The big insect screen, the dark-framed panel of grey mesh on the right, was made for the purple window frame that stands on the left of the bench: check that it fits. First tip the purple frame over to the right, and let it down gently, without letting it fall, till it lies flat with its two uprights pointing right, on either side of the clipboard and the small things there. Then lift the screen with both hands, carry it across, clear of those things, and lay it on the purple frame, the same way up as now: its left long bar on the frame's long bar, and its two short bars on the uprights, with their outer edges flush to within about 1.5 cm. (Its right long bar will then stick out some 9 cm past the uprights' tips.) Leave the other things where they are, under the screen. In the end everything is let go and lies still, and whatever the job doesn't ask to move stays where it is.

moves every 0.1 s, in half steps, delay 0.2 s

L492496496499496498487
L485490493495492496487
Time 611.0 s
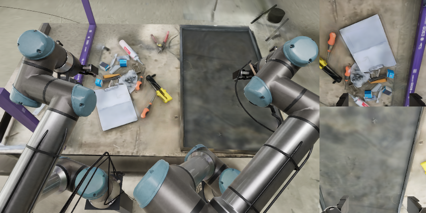C557 R584652380501588547400499504088 L416652387502588547400501502088

L463476482491478491487
L443462472485466486490
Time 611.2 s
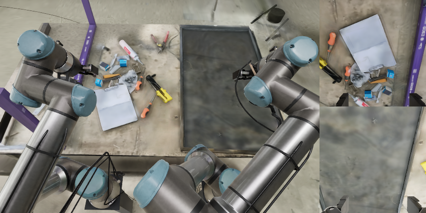C557 R584652380501588547400499504088 L416652386502588547400501502088

L414444455478448479500
L391428442472434474500
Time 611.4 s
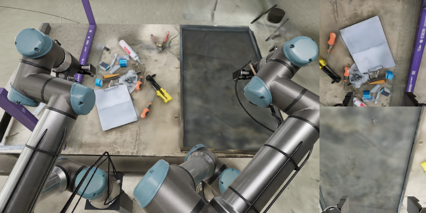C557 R584652380501588547400499504088 L414651386502589546400502499075

L372414434466422470500
L360406427464414467500
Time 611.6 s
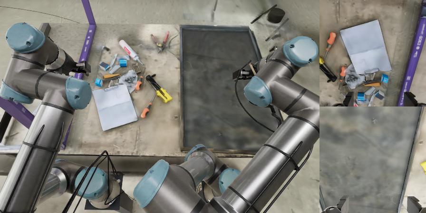C557 R584652380501588547400499504088 L411649384501590543400505492075

L353402423463410465500
L350400420462408463500
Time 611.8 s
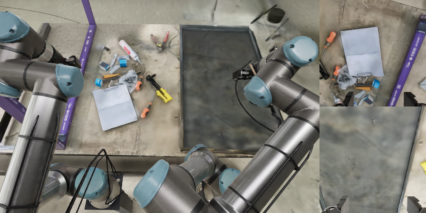C557 R584652380501588547400499504088 L402643380500593536404511473075

L349400418462408463500
L349400418462406463500
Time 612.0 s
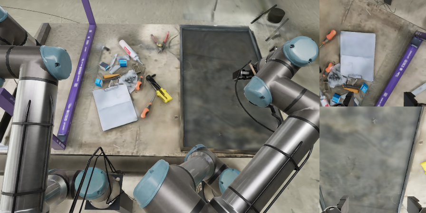C557 R584652380501588547400499504088 L393637375501596529412514455075

L349410418462406463500
L349420418461406462500
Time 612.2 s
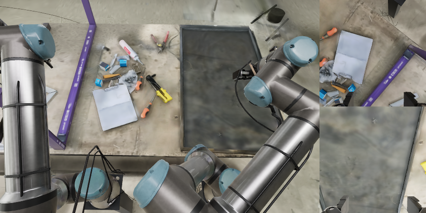C557 R584652380501588547400499504088 L384631370503598521424516438075

L350438420462408463500
L351454421462410463500
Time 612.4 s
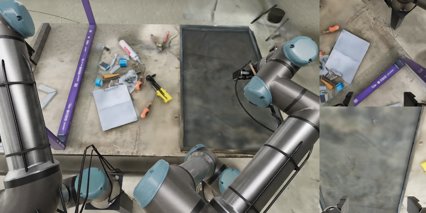C557 R584652380501588547400499504088 L377627367506599516435516426075

L367472430464418467500
L382484437469426470500
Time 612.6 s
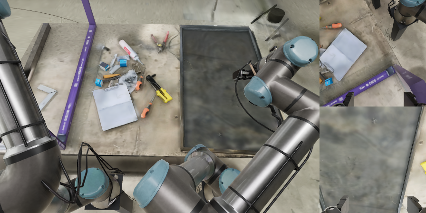C557 R584652380501588547400499504088 L368622362512599509452514414075

L408492450477442477500
L432496462481456484500
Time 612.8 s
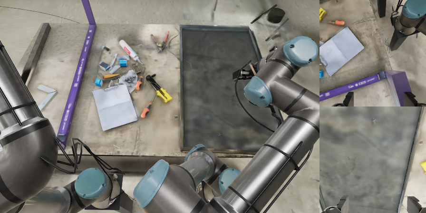C557 R584652380501588547400499504088 L357619357519598503473508404075

L455498475488472489500
L474500487493484493500
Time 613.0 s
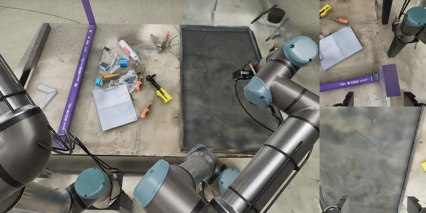C557 R584652380501588547400499504088 L351618353524597501487504401075

L485500493497492495500
L493500497
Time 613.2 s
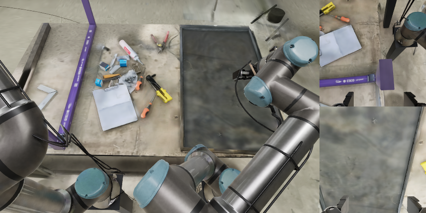C557 R584652380501588547400499504088 L348618352526596500494501400075

hold
hold
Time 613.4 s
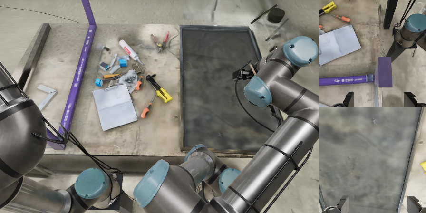C557 R584652380501588547400499504088 L347618351527596499496500400075

hold
hold
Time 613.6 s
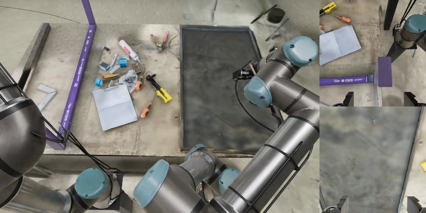C557 R584652380501588547400499504088 L347618351528596499496500400075

hold
hold
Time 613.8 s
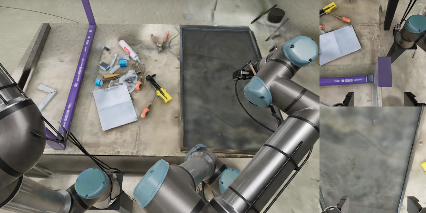C557 R584652380501588547400499504088 L347618351528596499496500400075

L503506498500500497500
L507512495500500493500
L519532489499500481500
L530548484498500470500
L539564480497500453500
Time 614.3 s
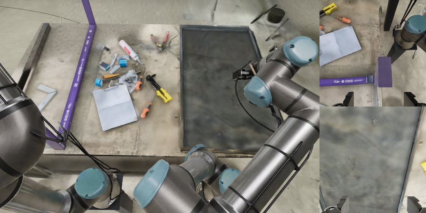C557 R584652380501588547400499504088 L347619351529596499496500400075

L547572477497500441500
L541570481498500438487
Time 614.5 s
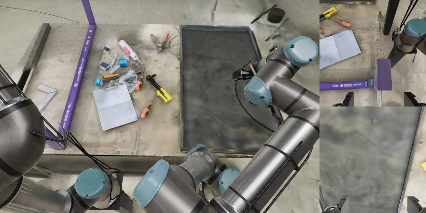C557 R584652380501588547400499504088 L348621350533594499496500400075

L533566484499500440487
L522552489500498451477
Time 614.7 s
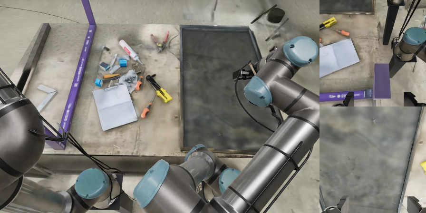C557 R584652380501588547400499504088 L351625349542591498496500400075

L514538492498498462477
L508526497500498476460
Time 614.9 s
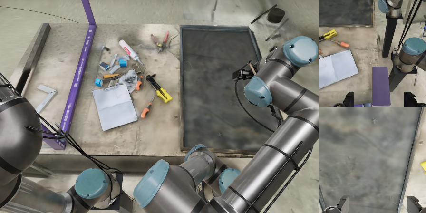C557 R584652380501588547400499504088 L353630348556583498496500400069

L504516499500500486460
L502508499500500493460
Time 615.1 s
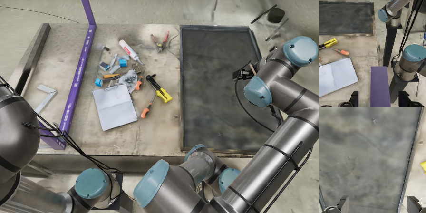C557 R584652380501588547400499504088 L354632347563577498496500400057

L502504499499500496460
L502502499499500498464
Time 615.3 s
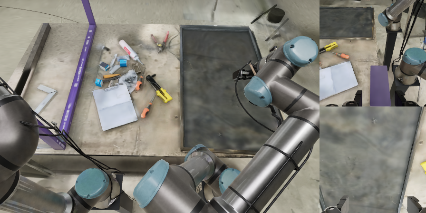C557 R584652380501588547400499504088 L355633347566575498497500400044

L500502500499500498473
L500502500500500500473
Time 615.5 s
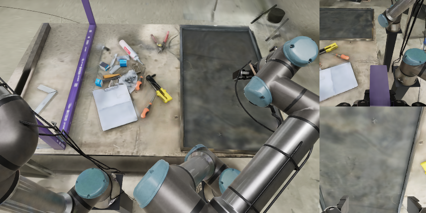C557 R584652380501588547400499504088 L355634347567574498497500400027

L500502500500500500473
hold
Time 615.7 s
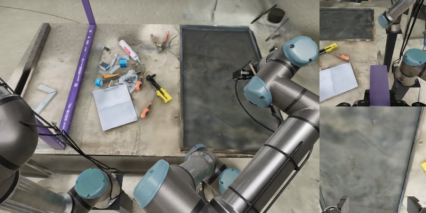C557 R584652380501588547400499504088 L355634347567574498497501400027

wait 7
L506500501
L513496501498502504490
L533496501499502508490
L552496500499502513490
L580496502499500520490
L603498501500500524490
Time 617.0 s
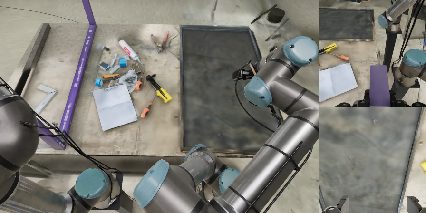C557 R584652380501588547400499504087 L356633347566575498496500400027

L633502501500500532490
L655508501499500537490
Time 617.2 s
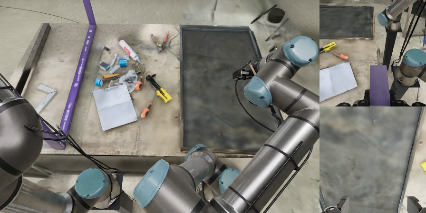C557 R584652380501588547400499504087 L359633347565576497496500400027

L672518501500500539490
L681526500500500539490
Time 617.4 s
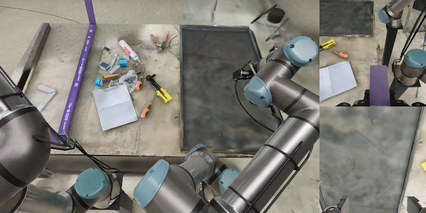C557 R584652380501588547400499504087 L368633348559581497496499400027

L685536499500500534490
L687544498500500527490
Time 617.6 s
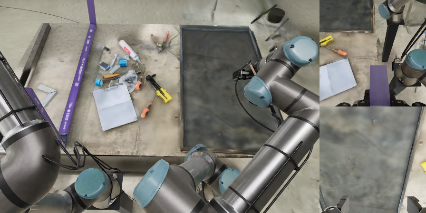C557 R584652380501588547400499504087 L378634348552585497496498400027

L687552498500500517490
L685562499500500510490
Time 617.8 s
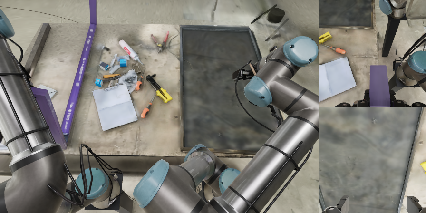C557 R584652380501588547400499504087 L390636348546589496496498400027

L683572498498498504490
L681580497
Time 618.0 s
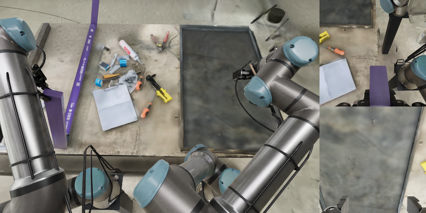C557 R584652380501588547400499504087 L401639348542591496496498400028

L677590497
L674596497498498497490
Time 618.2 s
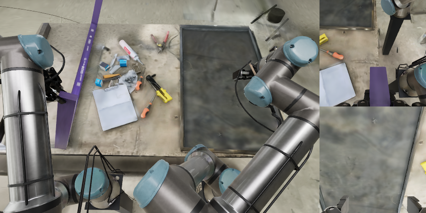C557 R584652380501588547400499504087 L412643348541591496497498400027

L669604496
L664610497
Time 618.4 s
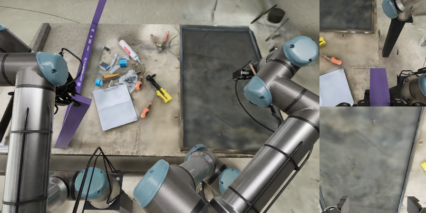C557 R584652380501588547400499504087 L423648348540591496497497400027

L659620496499498496490
L654626496
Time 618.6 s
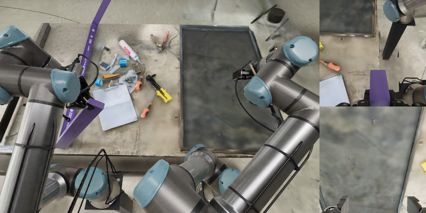C557 R584652380501588547400499504087 L433654348541591496497496400028

L647636497499498496490
L640642497
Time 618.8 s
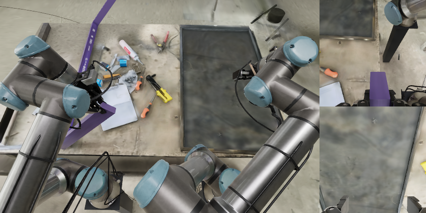C557 R584652380501588547400499504087 L443661348542591496498496400028

L633648497498498497490
L625654497
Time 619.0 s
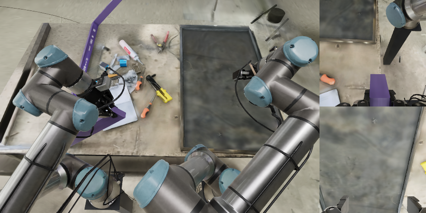C557 R584652380501588547400499504087 L452669348542590495498496400027

L617660496
L611666498
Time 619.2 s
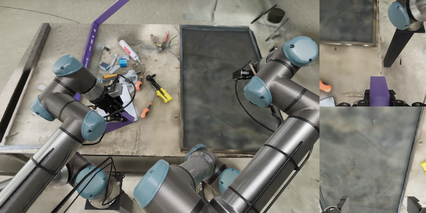C557 R584652380501588547400499504087 L460678348543590495498496400028

L601672497500498500490
L594676497498498501490
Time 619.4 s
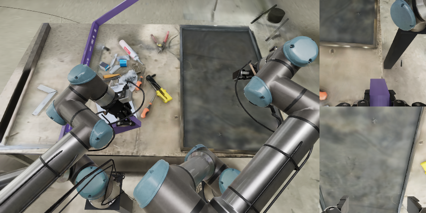C557 R584652380501588547400499504087 L468687348543590495498495400028

L581676497500498507490
L574676497499498513490
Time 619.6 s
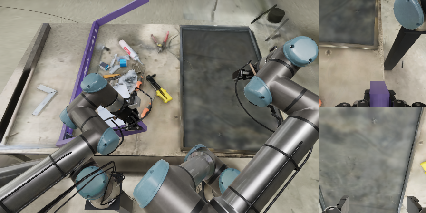C557 R584652380501588547400499504087 L474698348543590495499495400028

L559668497499498520490
L549660497500498524490
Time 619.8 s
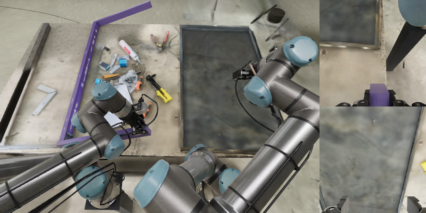C557 R584652380501588547400499504087 L479708348542590495499495400028

L539646497500498527490
L530634498500500527490
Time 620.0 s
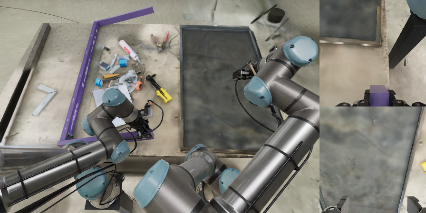C557 R584652380501588547400499504087 L482716348540591495500494400027

L523618498500500524490
L519604499501500522490
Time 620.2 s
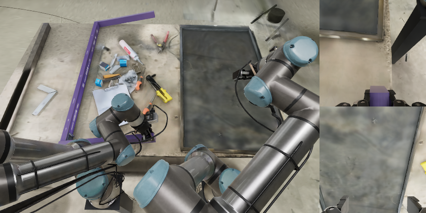C557 R584652380501588547400499504087 L486728348534594495500494400027

L513586498501500519490
L512572499502500516490
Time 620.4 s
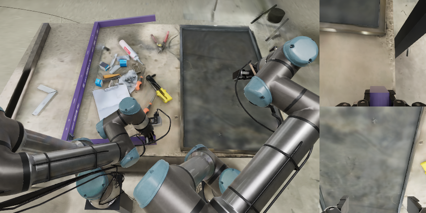C557 R584652380501588547400499504087 L487736348528596494501494400027

L507552500501500512490
L506538501501500509490
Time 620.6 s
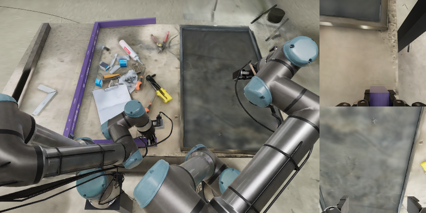C557 R584652380501588547400499504087 L488741348524597494501494400027

L503524500
L503514500
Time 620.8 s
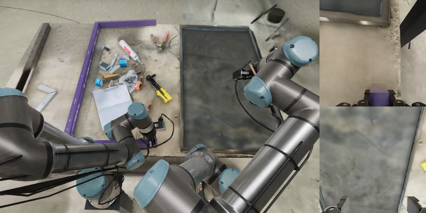C557 R584652380501588547400499504087 L489745348521598494501494400027

L503506500
hold
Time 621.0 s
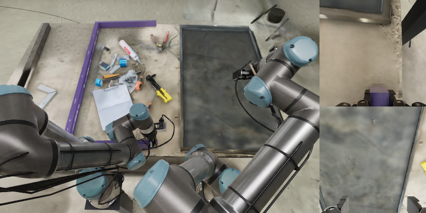C557 R584652380501588547400499504087 L489747348520598495501494400027

hold
hold
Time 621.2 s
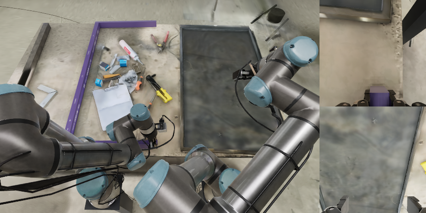C557 R584652380501588547400499504087 L489747348519598495501494400027

hold
L500500500
L500502500
L500504500
L500506500
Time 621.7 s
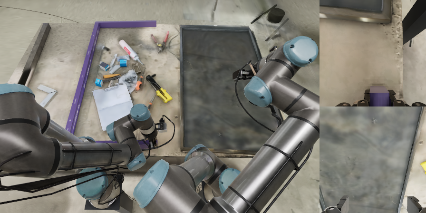C557 R584652380501588547400499504087 L489747348519598495501495400027

L500506500
L500506500
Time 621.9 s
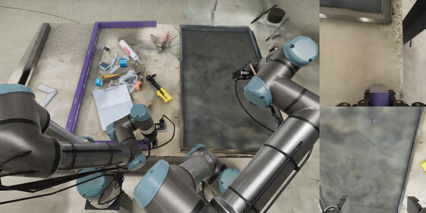C557 R584652380501588547400499504087 L489747348520598495501495400027

L500506500
L500506500
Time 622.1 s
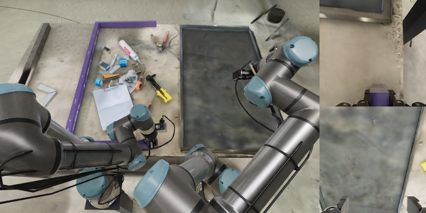C557 R584652380501588547400499504087 L489748348520598495501495400027

L497506500
L497508500
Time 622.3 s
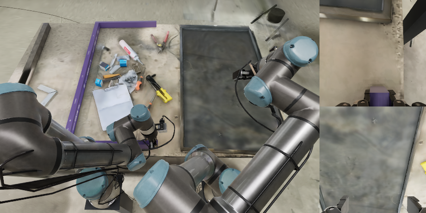C557 R584652380501588547400499504087 L489748348520598495501495400027

L500500500
hold
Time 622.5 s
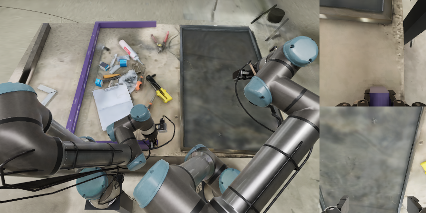C557 R584652380501588547400499504087 L489748348520598495501495400027

L499498498
L500496500
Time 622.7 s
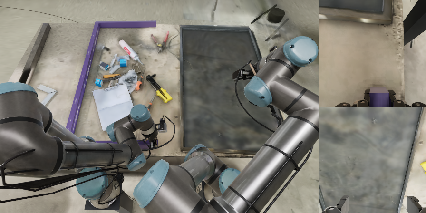C557 R584652380501588547400499504087 L490748348520598495501495400028

hold
hold
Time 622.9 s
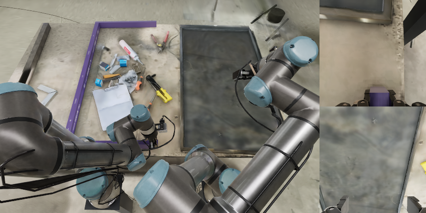C557 R584652380501588547400499504087 L489748348520598495501495400027

hold
hold
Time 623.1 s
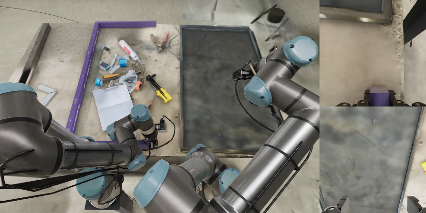C557 R584652380501588547400499504087 L489748348520598495501495400027

hold
hold
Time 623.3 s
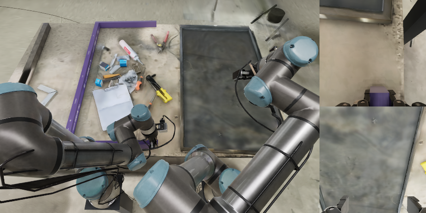C557 R584652380501588547400499504087 L489748348519598495501495400027

hold
L499500498502500499533
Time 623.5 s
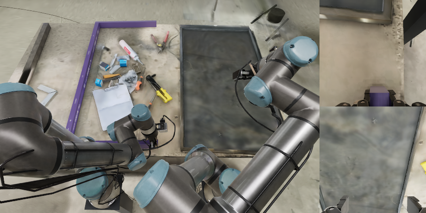C557 R584652380501588547400499504087 L490748348519598495501495400027

L499500498500500497533
L499500498502500499533
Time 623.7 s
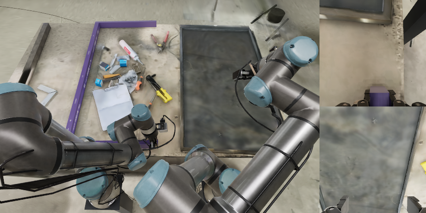C557 R584652380501588547400499504087 L490747348519598495501495400027

L497500500500500500533
L497494500500500500524
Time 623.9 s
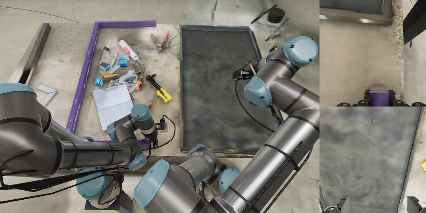C557 R584652380501588547400499504087 L490747348520598495501495400027

L498486501500500500509
L498462501
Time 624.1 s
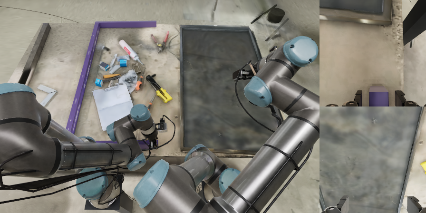C557 R584652380501588547400499504087 L490747348520598495501495400056

L500440500
L503412505501508502500
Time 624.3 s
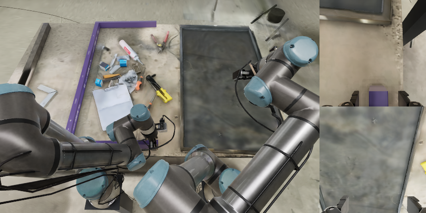C557 R584652380501588547400499504087 L489747348520598495501495400060

L504392509501516502500
L509378520505540504500
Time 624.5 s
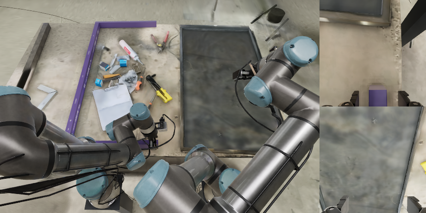C557 R584652380501588547400499504087 L489744348520598495501495400060

L514370530507560507500
L523372543511586509500
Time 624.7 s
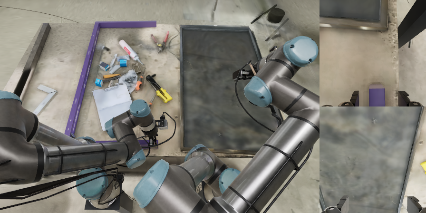C557 R584652380501588547400499504087 L490738349520598495498495400060

L529376555514604510500
L535390566515618511500
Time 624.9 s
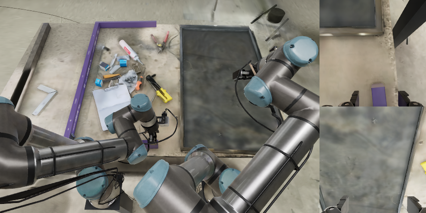C557 R584652380501588547400499504087 L490732350519598495491496400060

L538404574516626513500
L540428577516630513500
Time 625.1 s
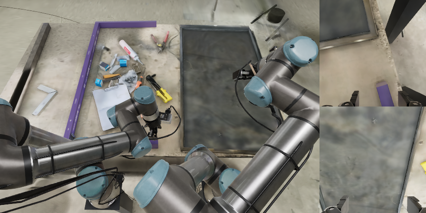C557 R584652380501588547400499504087 L492722353515599494467499406060

L540446577516632513500
L536466572515624514500
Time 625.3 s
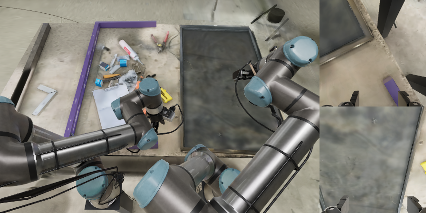C557 R584652380501588547400499504087 L494718356512599494449501414060

L533480565514616512500
L526490550511592509500
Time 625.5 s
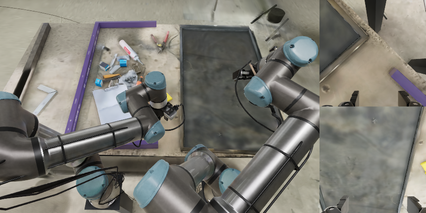C557 R584652380501588547400499504087 L497713362507600495423502436060

L519496538509572509500
L513498525506546505500
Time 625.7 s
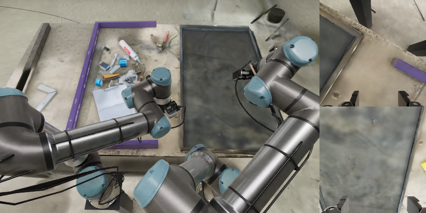C557 R584652380501588547400499504087 L499711366504600497410502457060

L508500514502528503500
L504500509501516502500
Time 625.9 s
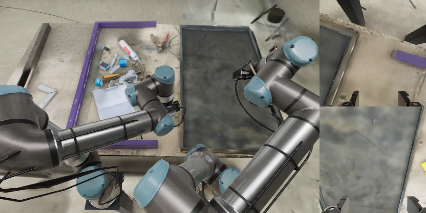C557 R584652380501588547400499504087 L501711369502600499404501472060

L502500506501508502500
hold
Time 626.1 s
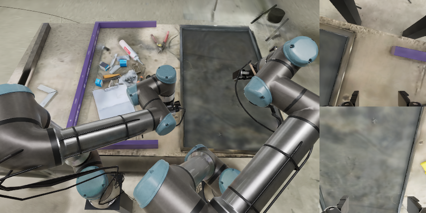C557 R584652380501588547400499504087 L501711370501600500402501479060

hold
hold
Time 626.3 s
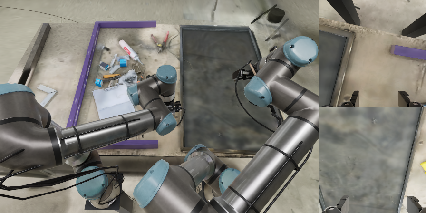C557 R584652380501588547400499504087 L501711370501600500402501481060

hold
hold
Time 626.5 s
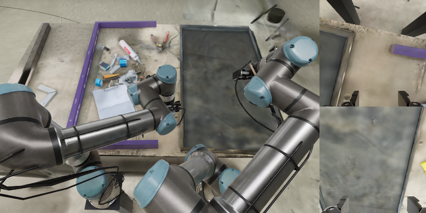C557 R584652380501588547400499504087 L501711370500600500402500482060

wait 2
R506504505 L502500506
R512508511 L504500512
R531522530496500501500 L511500534500502500500
R548534544493500500500 L515500553
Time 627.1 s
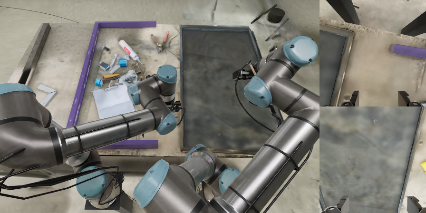C557 R584652380501588547400499504087 L501711371500600500402500482060

R576552569488500501500 L524502583500506500500
R597566588486500500500 L533504609499508498500
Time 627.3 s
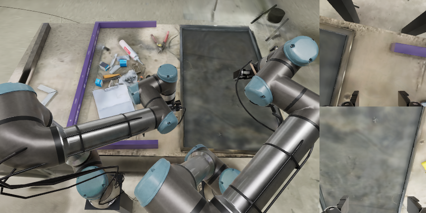C557 R585653382501589546400499504087 L502711372500600500402500482060

R620586611483500500494 L540508633499508498500
R635602625481500501494 L545514654499510498500
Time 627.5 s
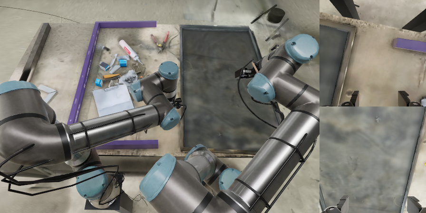C557 R589656385501590544400499504087 L503711376500600500401500483060

R646618637480502499492 L548522665500510500500
R651630641480502499490 L551528672500510500500
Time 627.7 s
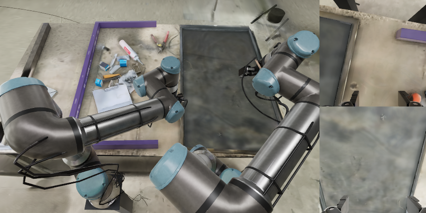C557 R596661392501591541400499504087 L505711384500600500401500485060

R653638644480502499494 L550538675500510500500
R654642646481500501500 L550544678500510500500
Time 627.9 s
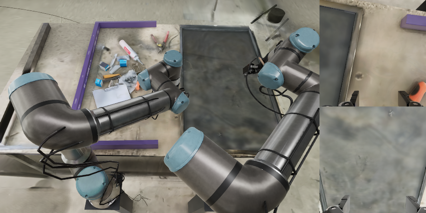C557 R605667400501593537400499504083 L508712393500600500401500487060

R655644647480500502500 L551552680500510500500
R655646647480500502500 L551556680500510500500
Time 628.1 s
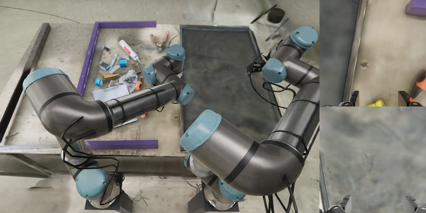C557 R612673406501594534400500504081 L511714401500600500401500488060

R657646646480500502500 L550560678500510500500
R657648646480500499500 L550562678500510500500
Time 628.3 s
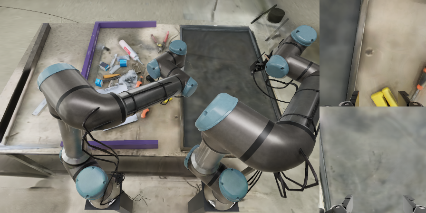C557 R623684417501596529400499505078 L515717415500600500400500491060

R657648646480500499494 L550562678500510500500
R656648644480502499494 L550562678500510500500
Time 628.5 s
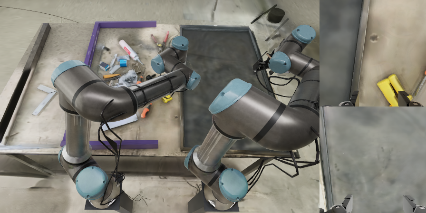C557 R633692426500597525400499505078 L518721425500600500400500493060

R656648644480502499492 L550562678500510500500
R656648644480502502490 L549562676500510500500
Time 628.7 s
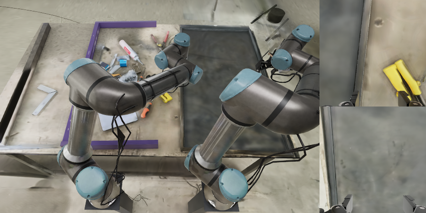C557 R642701435500598521400499505078 L521724436500600500400500495060

R650648639480500502494 L547564670500510500500
R643648634480500502500 L545564664500510500500
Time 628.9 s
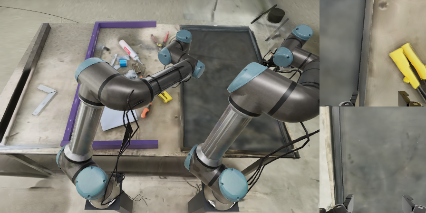C557 R650707441501598518400500505075 L524727444500600500400500497060

R627642618481500501495 L539562646500510500500
R614636606480500499500 L535558629500510500500
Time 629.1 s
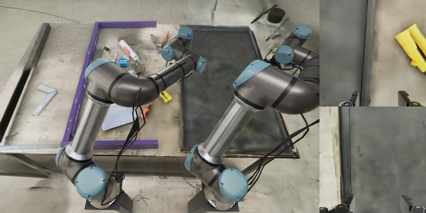C557 R661718452500599513400499505070 L528731457500600500400500499060

R592620585483500500500 L527552604500510500500
R572604567483500500500 L522544583500508500500
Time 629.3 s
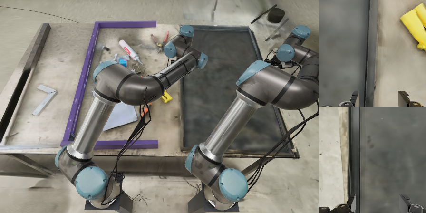C557 R668724458500600510400499505068 L530734465500600500400500501060

R550580546487500499495 L514534558500506500500
R531560530490500500500 L509526537
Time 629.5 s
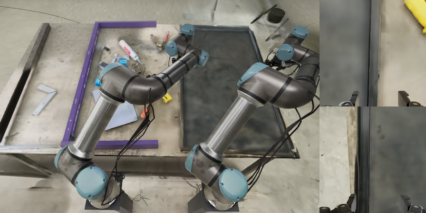C557 R675732465500600506400500505068 L532737472500600500400500503060

R516540516493500500500 L505518521
R509524509 L501512512
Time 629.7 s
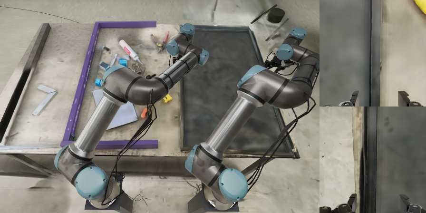C557 R679739469500600502400500505066 L533740478500600500400500505060

R503514505 L499508506
R501508502 L500504503
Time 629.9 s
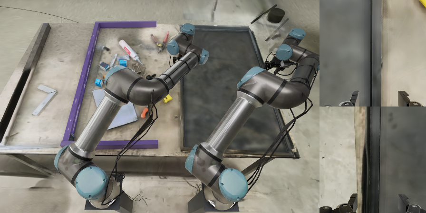C557 R681741470500600501400500505064 L534741479500600500400500505060

R500506500
R500504500
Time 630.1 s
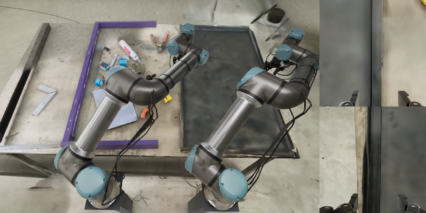C557 R681742470500600500400500505063 L534742479500600500400500506060

hold
hold
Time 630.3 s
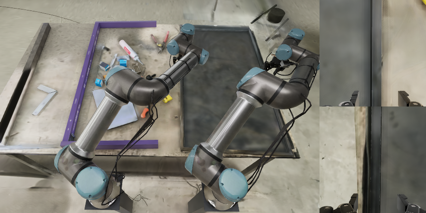C557 R681743470500600500400500505063 L534742480500600500400500506060

hold
hold
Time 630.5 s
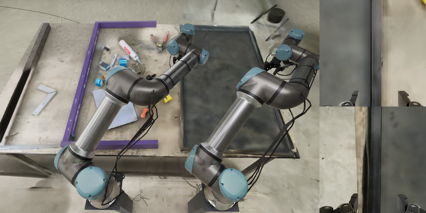C557 R681743470500600500400500505063 L534742480500600500400500506060

hold
R500506500 L500506500
R500512500 L502514499
R503528498 L502532496
R503544498 L503550493
R505552497 L504560492
R505556497 L504564492
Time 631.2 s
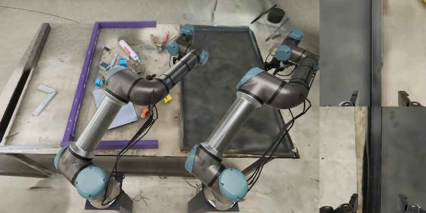C557 R681744470500600500400500505063 L534743480500600500400500506060

R505552497 L505560494
R505546497 L504554495
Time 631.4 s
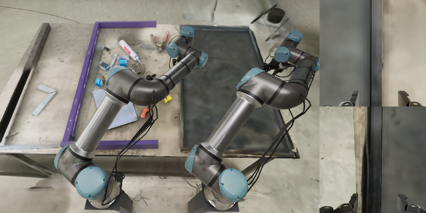C557 R681747470500600500400500505063 L534747479500600500400500506060

R503536498 L503542498
R503528498 L503532498
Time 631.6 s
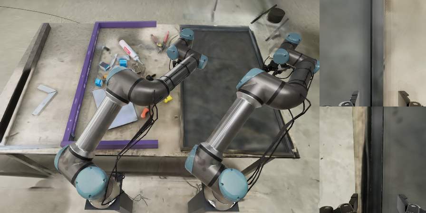C557 R681750470500600500400500505063 L534750479500600500400500506060

R503518498501502502460 L502520499500500500460
R503512498501502502460 L502512499500500500460
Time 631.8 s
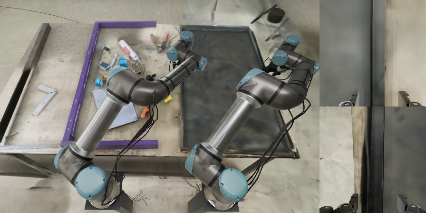C557 R681753470500600500400500505063 L534753479500600500400500506060

R502506499501500502460 L502508499500500500460
R502504499 L502504499
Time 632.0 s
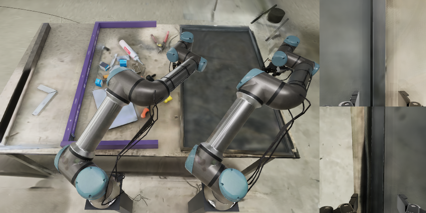C557 R681754470500600500400500505063 L534754479500600500400500506060

R502502499500500500460 L502502499500500500460
R502502499500500500460 L502502499500500500470
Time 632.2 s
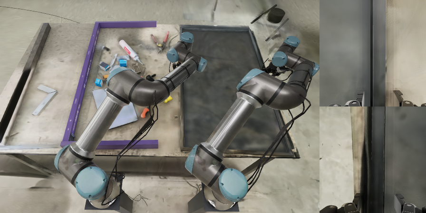C557 R682754470500600500400500506047 L534755479500600500400500506038

R502502499500500500474 L502500499500500500480
R502500499500500500477 L502500499500500500480
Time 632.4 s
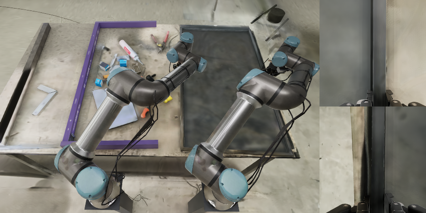C557 R682754470499600500400499506024 L534755479500600500400500506020

R500500500500500500479 L502500499500500500481
R500500500500500500479 L502500499500500500481
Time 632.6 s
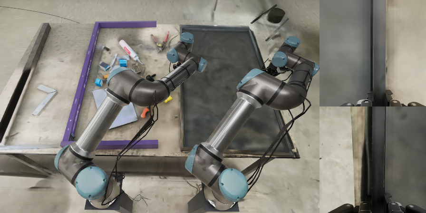C557 R682755470499600500400499506021 L534755479500600500400500506019

R500500500500500500479 L502500499500500500481
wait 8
R499492498 L500492500
R499486498 L500484500
R499464498 L500464500
R499442498 L500442500
R500414503 L501414502
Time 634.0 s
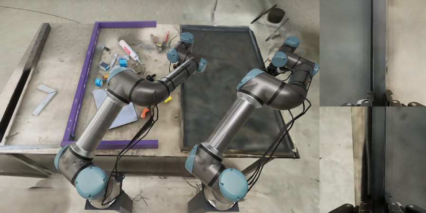C557 R682755470499600500400499506021 L534755479500600500400500505019

R501390504 L500390503
R486384505 L487382502
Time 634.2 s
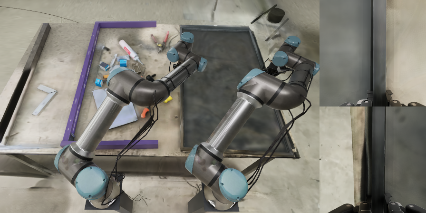C557 R681753470499600499400499506021 L534754478499600499400499505019

R473382507 L474380501
R445392509 L446390504
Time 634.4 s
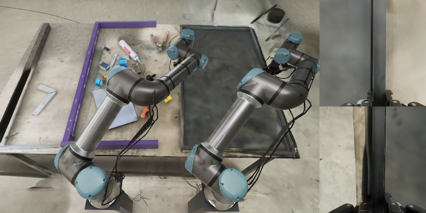C557 R682749470499600499400499506021 L534750478499600499400499505019

R422404511 L423402505
R390424514 L391422506
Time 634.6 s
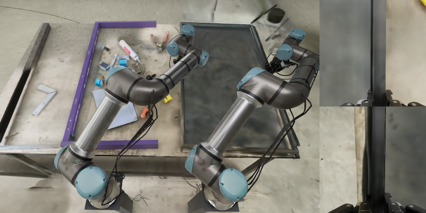C557 R681742470499600499400499506021 L533743478499600499400499505019

R364442515 L364440505
R336460518502498499490 L338458507
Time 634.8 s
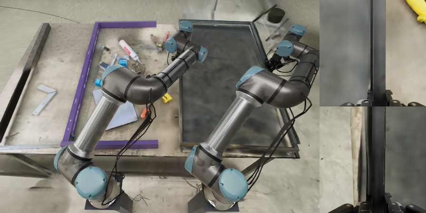C557 R678736470499600500400499506021 L530737479500600499400500505019

R319472520 L318470506502498499490
R304480521 L304478506
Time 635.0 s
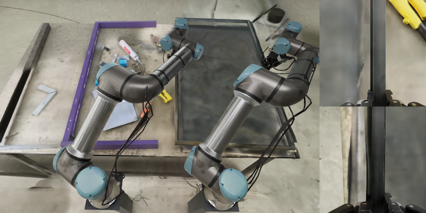C557 R669732471499600499400499506021 L521733479499600499400500505019

R295486522502496499490 L295484508
R290488521 L292486507502496499490
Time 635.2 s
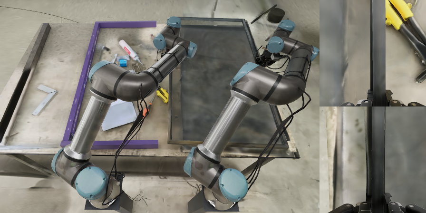C557 R658731472499600499400499505021 L510732479499600499400500505019

R290490521 L289486507
R287490521 L288488508
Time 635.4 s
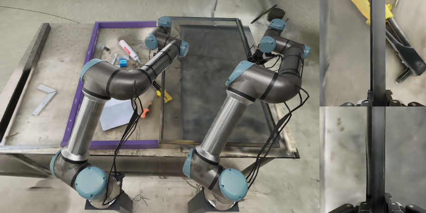C557 R646730473499600499400499505021 L498731480500600499400500505019

R287490521500496500490 L288488508
R287492521 L288488508500498500490
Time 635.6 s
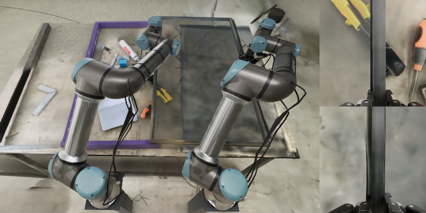C557 R633730475499600499400499504021 L486731480500600499400500504019

R287492521 L288488508
R287492521 L288488508500496500490
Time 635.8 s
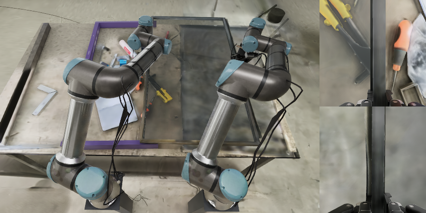C557 R621730476499600499400499503021 L473731481500600499400500503019

R288490522502496499490 L288488508
R288490522 L289488507
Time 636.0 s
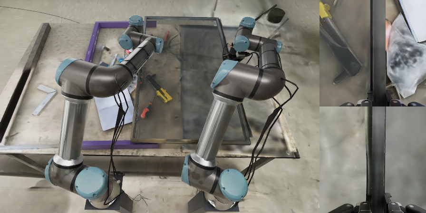C557 R608730477499600499400499503021 L460731481500600499400500503019

R287490521 L289490507
R287492521 L287490506
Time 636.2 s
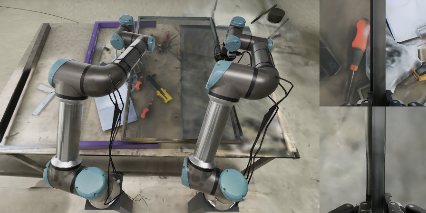C557 R595730478499600499400499502021 L447731482499600498400499502019

R287494521 L287492506502498499490
R287496521502498499490 L287496506
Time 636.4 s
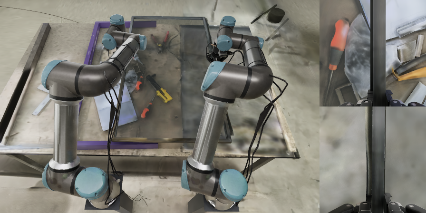C557 R583730480499600499400499502021 L435731482499600498400499502019

R287502521 L288498508502496499490
R294510521500496500490 L294508506
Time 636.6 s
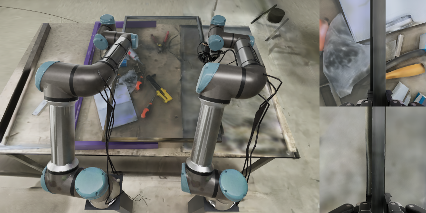C557 R570730481499600499400499501021 L422731482500600499400500501019

R300512519 L301512506
R319516518 L320514505
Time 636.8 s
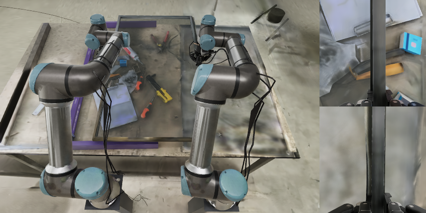C557 R557730482500600499400500501021 L409731483500600499400500501019

R335518516 L335516506
R360516513 L361514505
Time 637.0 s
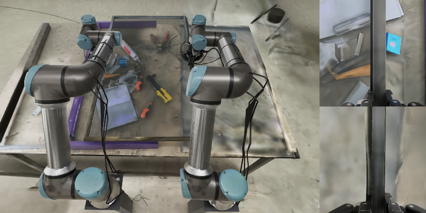C557 R548731483500600499400500500021 L400731483500600499400500500019

R383514511 L383512504
R411510509 L412508503500498500490
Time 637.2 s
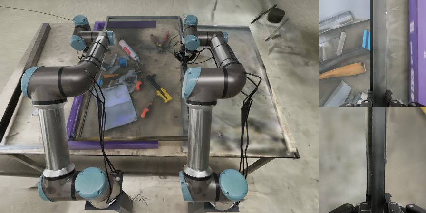C557 R535732484500600499400500499021 L387733484500600499400500500019

R434506507 L435504502
R457504506 L457502501
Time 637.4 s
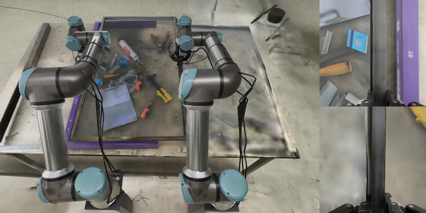C557 R528733485500600499400500499021 L380734484500600499400500500019

R473500504 L474498501
R485498503 L486496500
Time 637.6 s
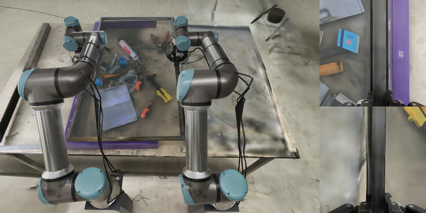C557 R524734485500600499400500499021 L376735484500600499400500499019

R491496501 L491496501
R494496502 L496496501
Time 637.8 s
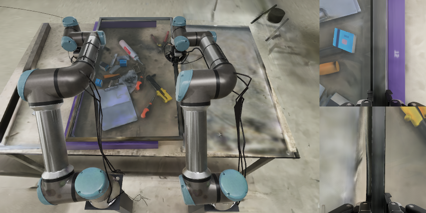C557 R522734485500600499400500499021 L374735484500600499400500499019

R496496501 L496496501
R497496502 L497496500
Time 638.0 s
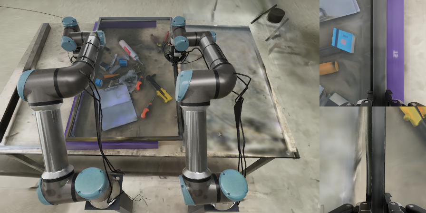C557 R521734485500600499400500499021 L374735484500600499400500499019

L498496501
hold
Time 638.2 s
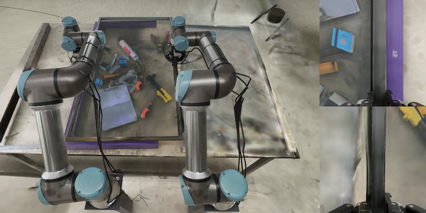C557 R521734485500600499400500499021 L373735484500600499400500499019

hold
hold
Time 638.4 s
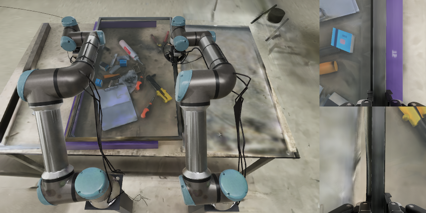C557 R521734485500600499400500499021 L373735484500600499400500499019

hold
hold
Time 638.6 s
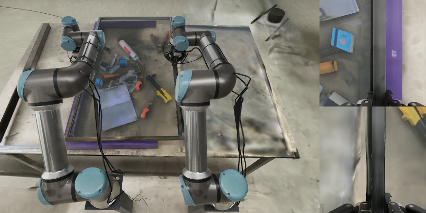C557 R521734486500600499400500499021 L373735484500600499400500499019

hold
R497502500 L497500500
R492502499 L492500499
R482504498 L482502498
R470504499 L469504498
R460510499500498500490 L460510496
R453516499 L453516496
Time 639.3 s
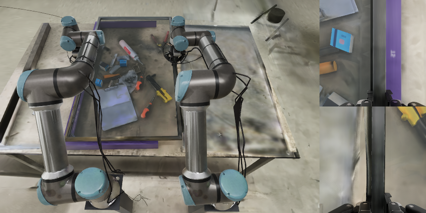C557 R520734486500600499400500499021 L372734484500600499400500499019

R457520498 L456522497
R460524499 L462526498
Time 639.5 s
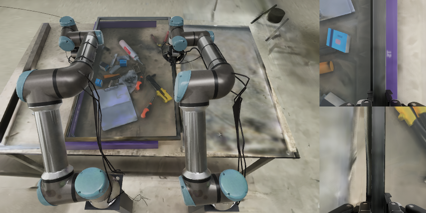C557 R518734486500600499400500499021 L370735484500600499400500499019

R471526501 L473528500
R481526501 L480528499
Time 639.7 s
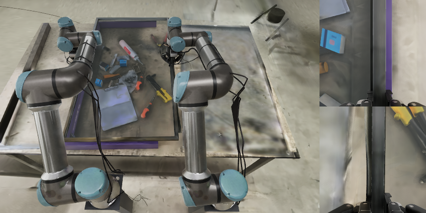C557 R515736485500600499400499499021 L367736484500600499400500499019

R488522501 L488524501
R493520500 L493522500
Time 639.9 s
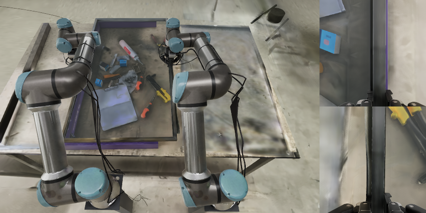C557 R513737485500600499400499499021 L365737483500600499400500499019

R496518498 L497520500
R499516498 L497518500
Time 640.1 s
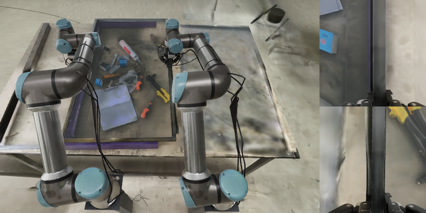C557 R512738486499600499400499499021 L365739484500600499400500499019

R499514498 L499516498
R499512498 L499512498
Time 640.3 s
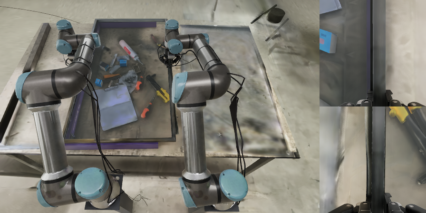C557 R512739486499600500400499499021 L364740484500600499400500499019

R499508498 L499510498
R499508498 L499508498
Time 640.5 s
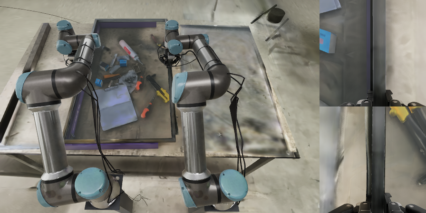C557 R512740486499600500400499499021 L364740484500600499400500499019

R499506498 L499508498
R499506498 L499506498
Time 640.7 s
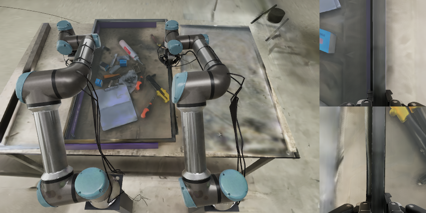C557 R512740486499600500400499499021 L364740484500600499400500499019

R499506498 L499506498
R500506497 L499506498
R500506497 L499506498
R500506497 L499506498
R500506497500500500532 L499506498500498500534
R500506497500500500532 L499506498500500500534
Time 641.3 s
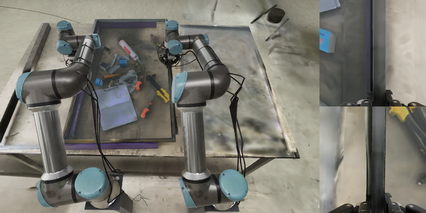C557 R512740486499600500400499499021 L364740484500600499400500499019

R500506497500500500532 L499506498500500500534
R499506496499500498532 L500506497500500500534
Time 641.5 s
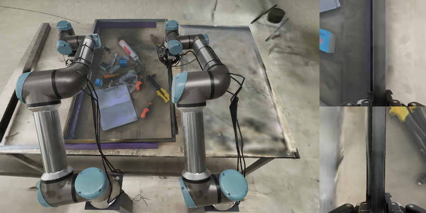C557 R512740486499600500400499499021 L364740484500600499400500499019

R500496497499500498530 L499496498500500500523
R499486498499500498515 L499486498500500500509
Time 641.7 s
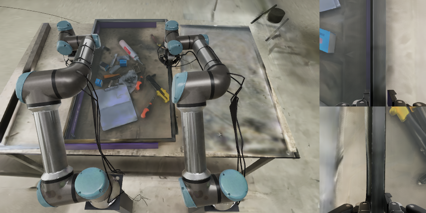C557 R512740486499600500400499499029 L364741484500600499400500499037

R500462497 L499460498
R500438497 L499434496
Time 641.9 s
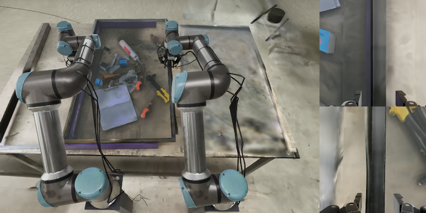C557 R512740485499600500400499499052 L364741484500600499400500499053

R500408486 L500402486
R500384476 L500382476
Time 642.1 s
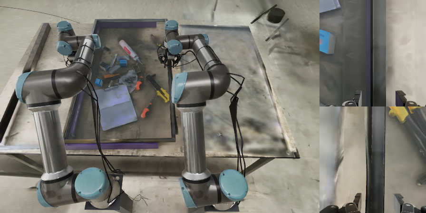C557 R512739485500600499400500499052 L364740483500600499400500499053

R501380463 L499376464
R500380456 L499378457
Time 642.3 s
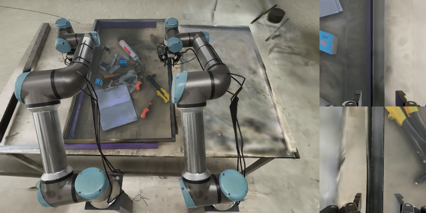C557 R512735485500600499400500499052 L364735483500600499400500499053

R501402460 L500398461
R500422466 L500420466
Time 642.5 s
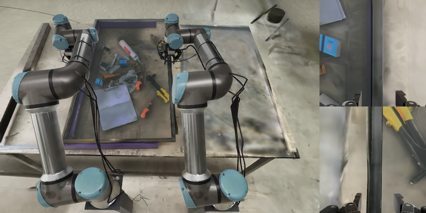C557 R512727483500600499400500499052 L364728481500600499400500499053

R500448476 L500446476
R501468484 L500466486
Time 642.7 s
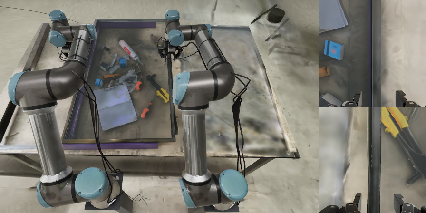C557 R512721480500600499400500499052 L364722479500600499400500499053

R501482492 L499478491
R501490494 L499486496
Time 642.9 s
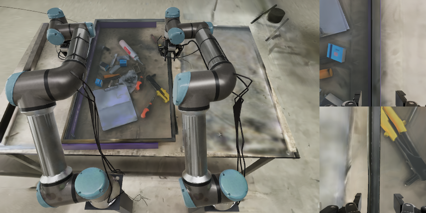C557 R512718479500600499400500499052 L364719477500600499400500499053

R500494497 L500490497
R500496497 L500492497
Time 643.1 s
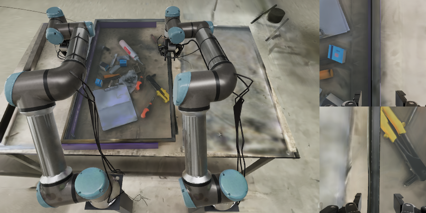C557 R512717478500600499400500499052 L364717476500600499400500499053

L499494498
L500496500
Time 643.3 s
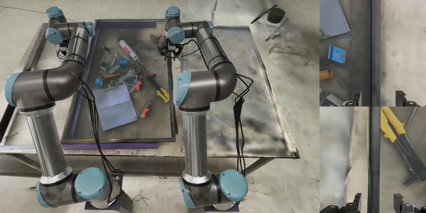C557 R512716478500600499400500499052 L364717476500600499400500499053

hold
hold
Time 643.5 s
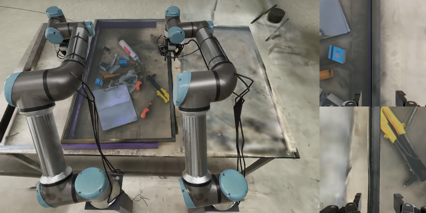C557 R512716478500600499400500499052 L364716476500600499400500499053

hold
hold
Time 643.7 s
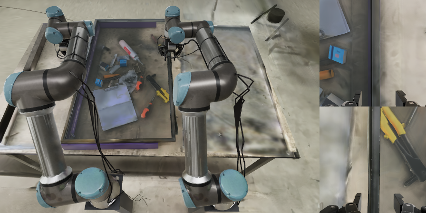C557 R512716478500600499400500499052 L364716476500600499400500499053

hold
hold
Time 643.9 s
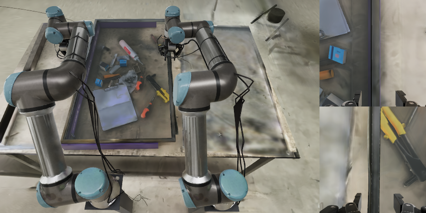C557 R512716478500600499400500499052 L364716476500600499400500499053

hold
hold
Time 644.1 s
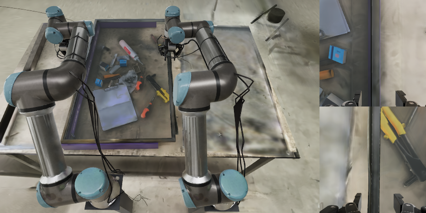C557 R512716478500600499400500499052 L364716476500600499400500499053

hold
hold
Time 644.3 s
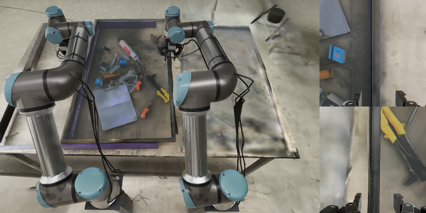C557 R512716478500600499400500499052 L364716476500600500400500499053

hold
hold
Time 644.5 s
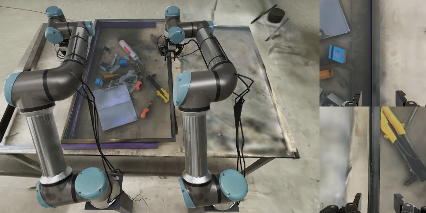C557 R512716478500600499400500499052 L364716476500600500400500499053

hold
hold
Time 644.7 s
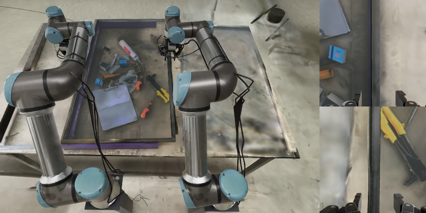C557 R512716478500600499400500499052 L364716476500600500400500499053

done
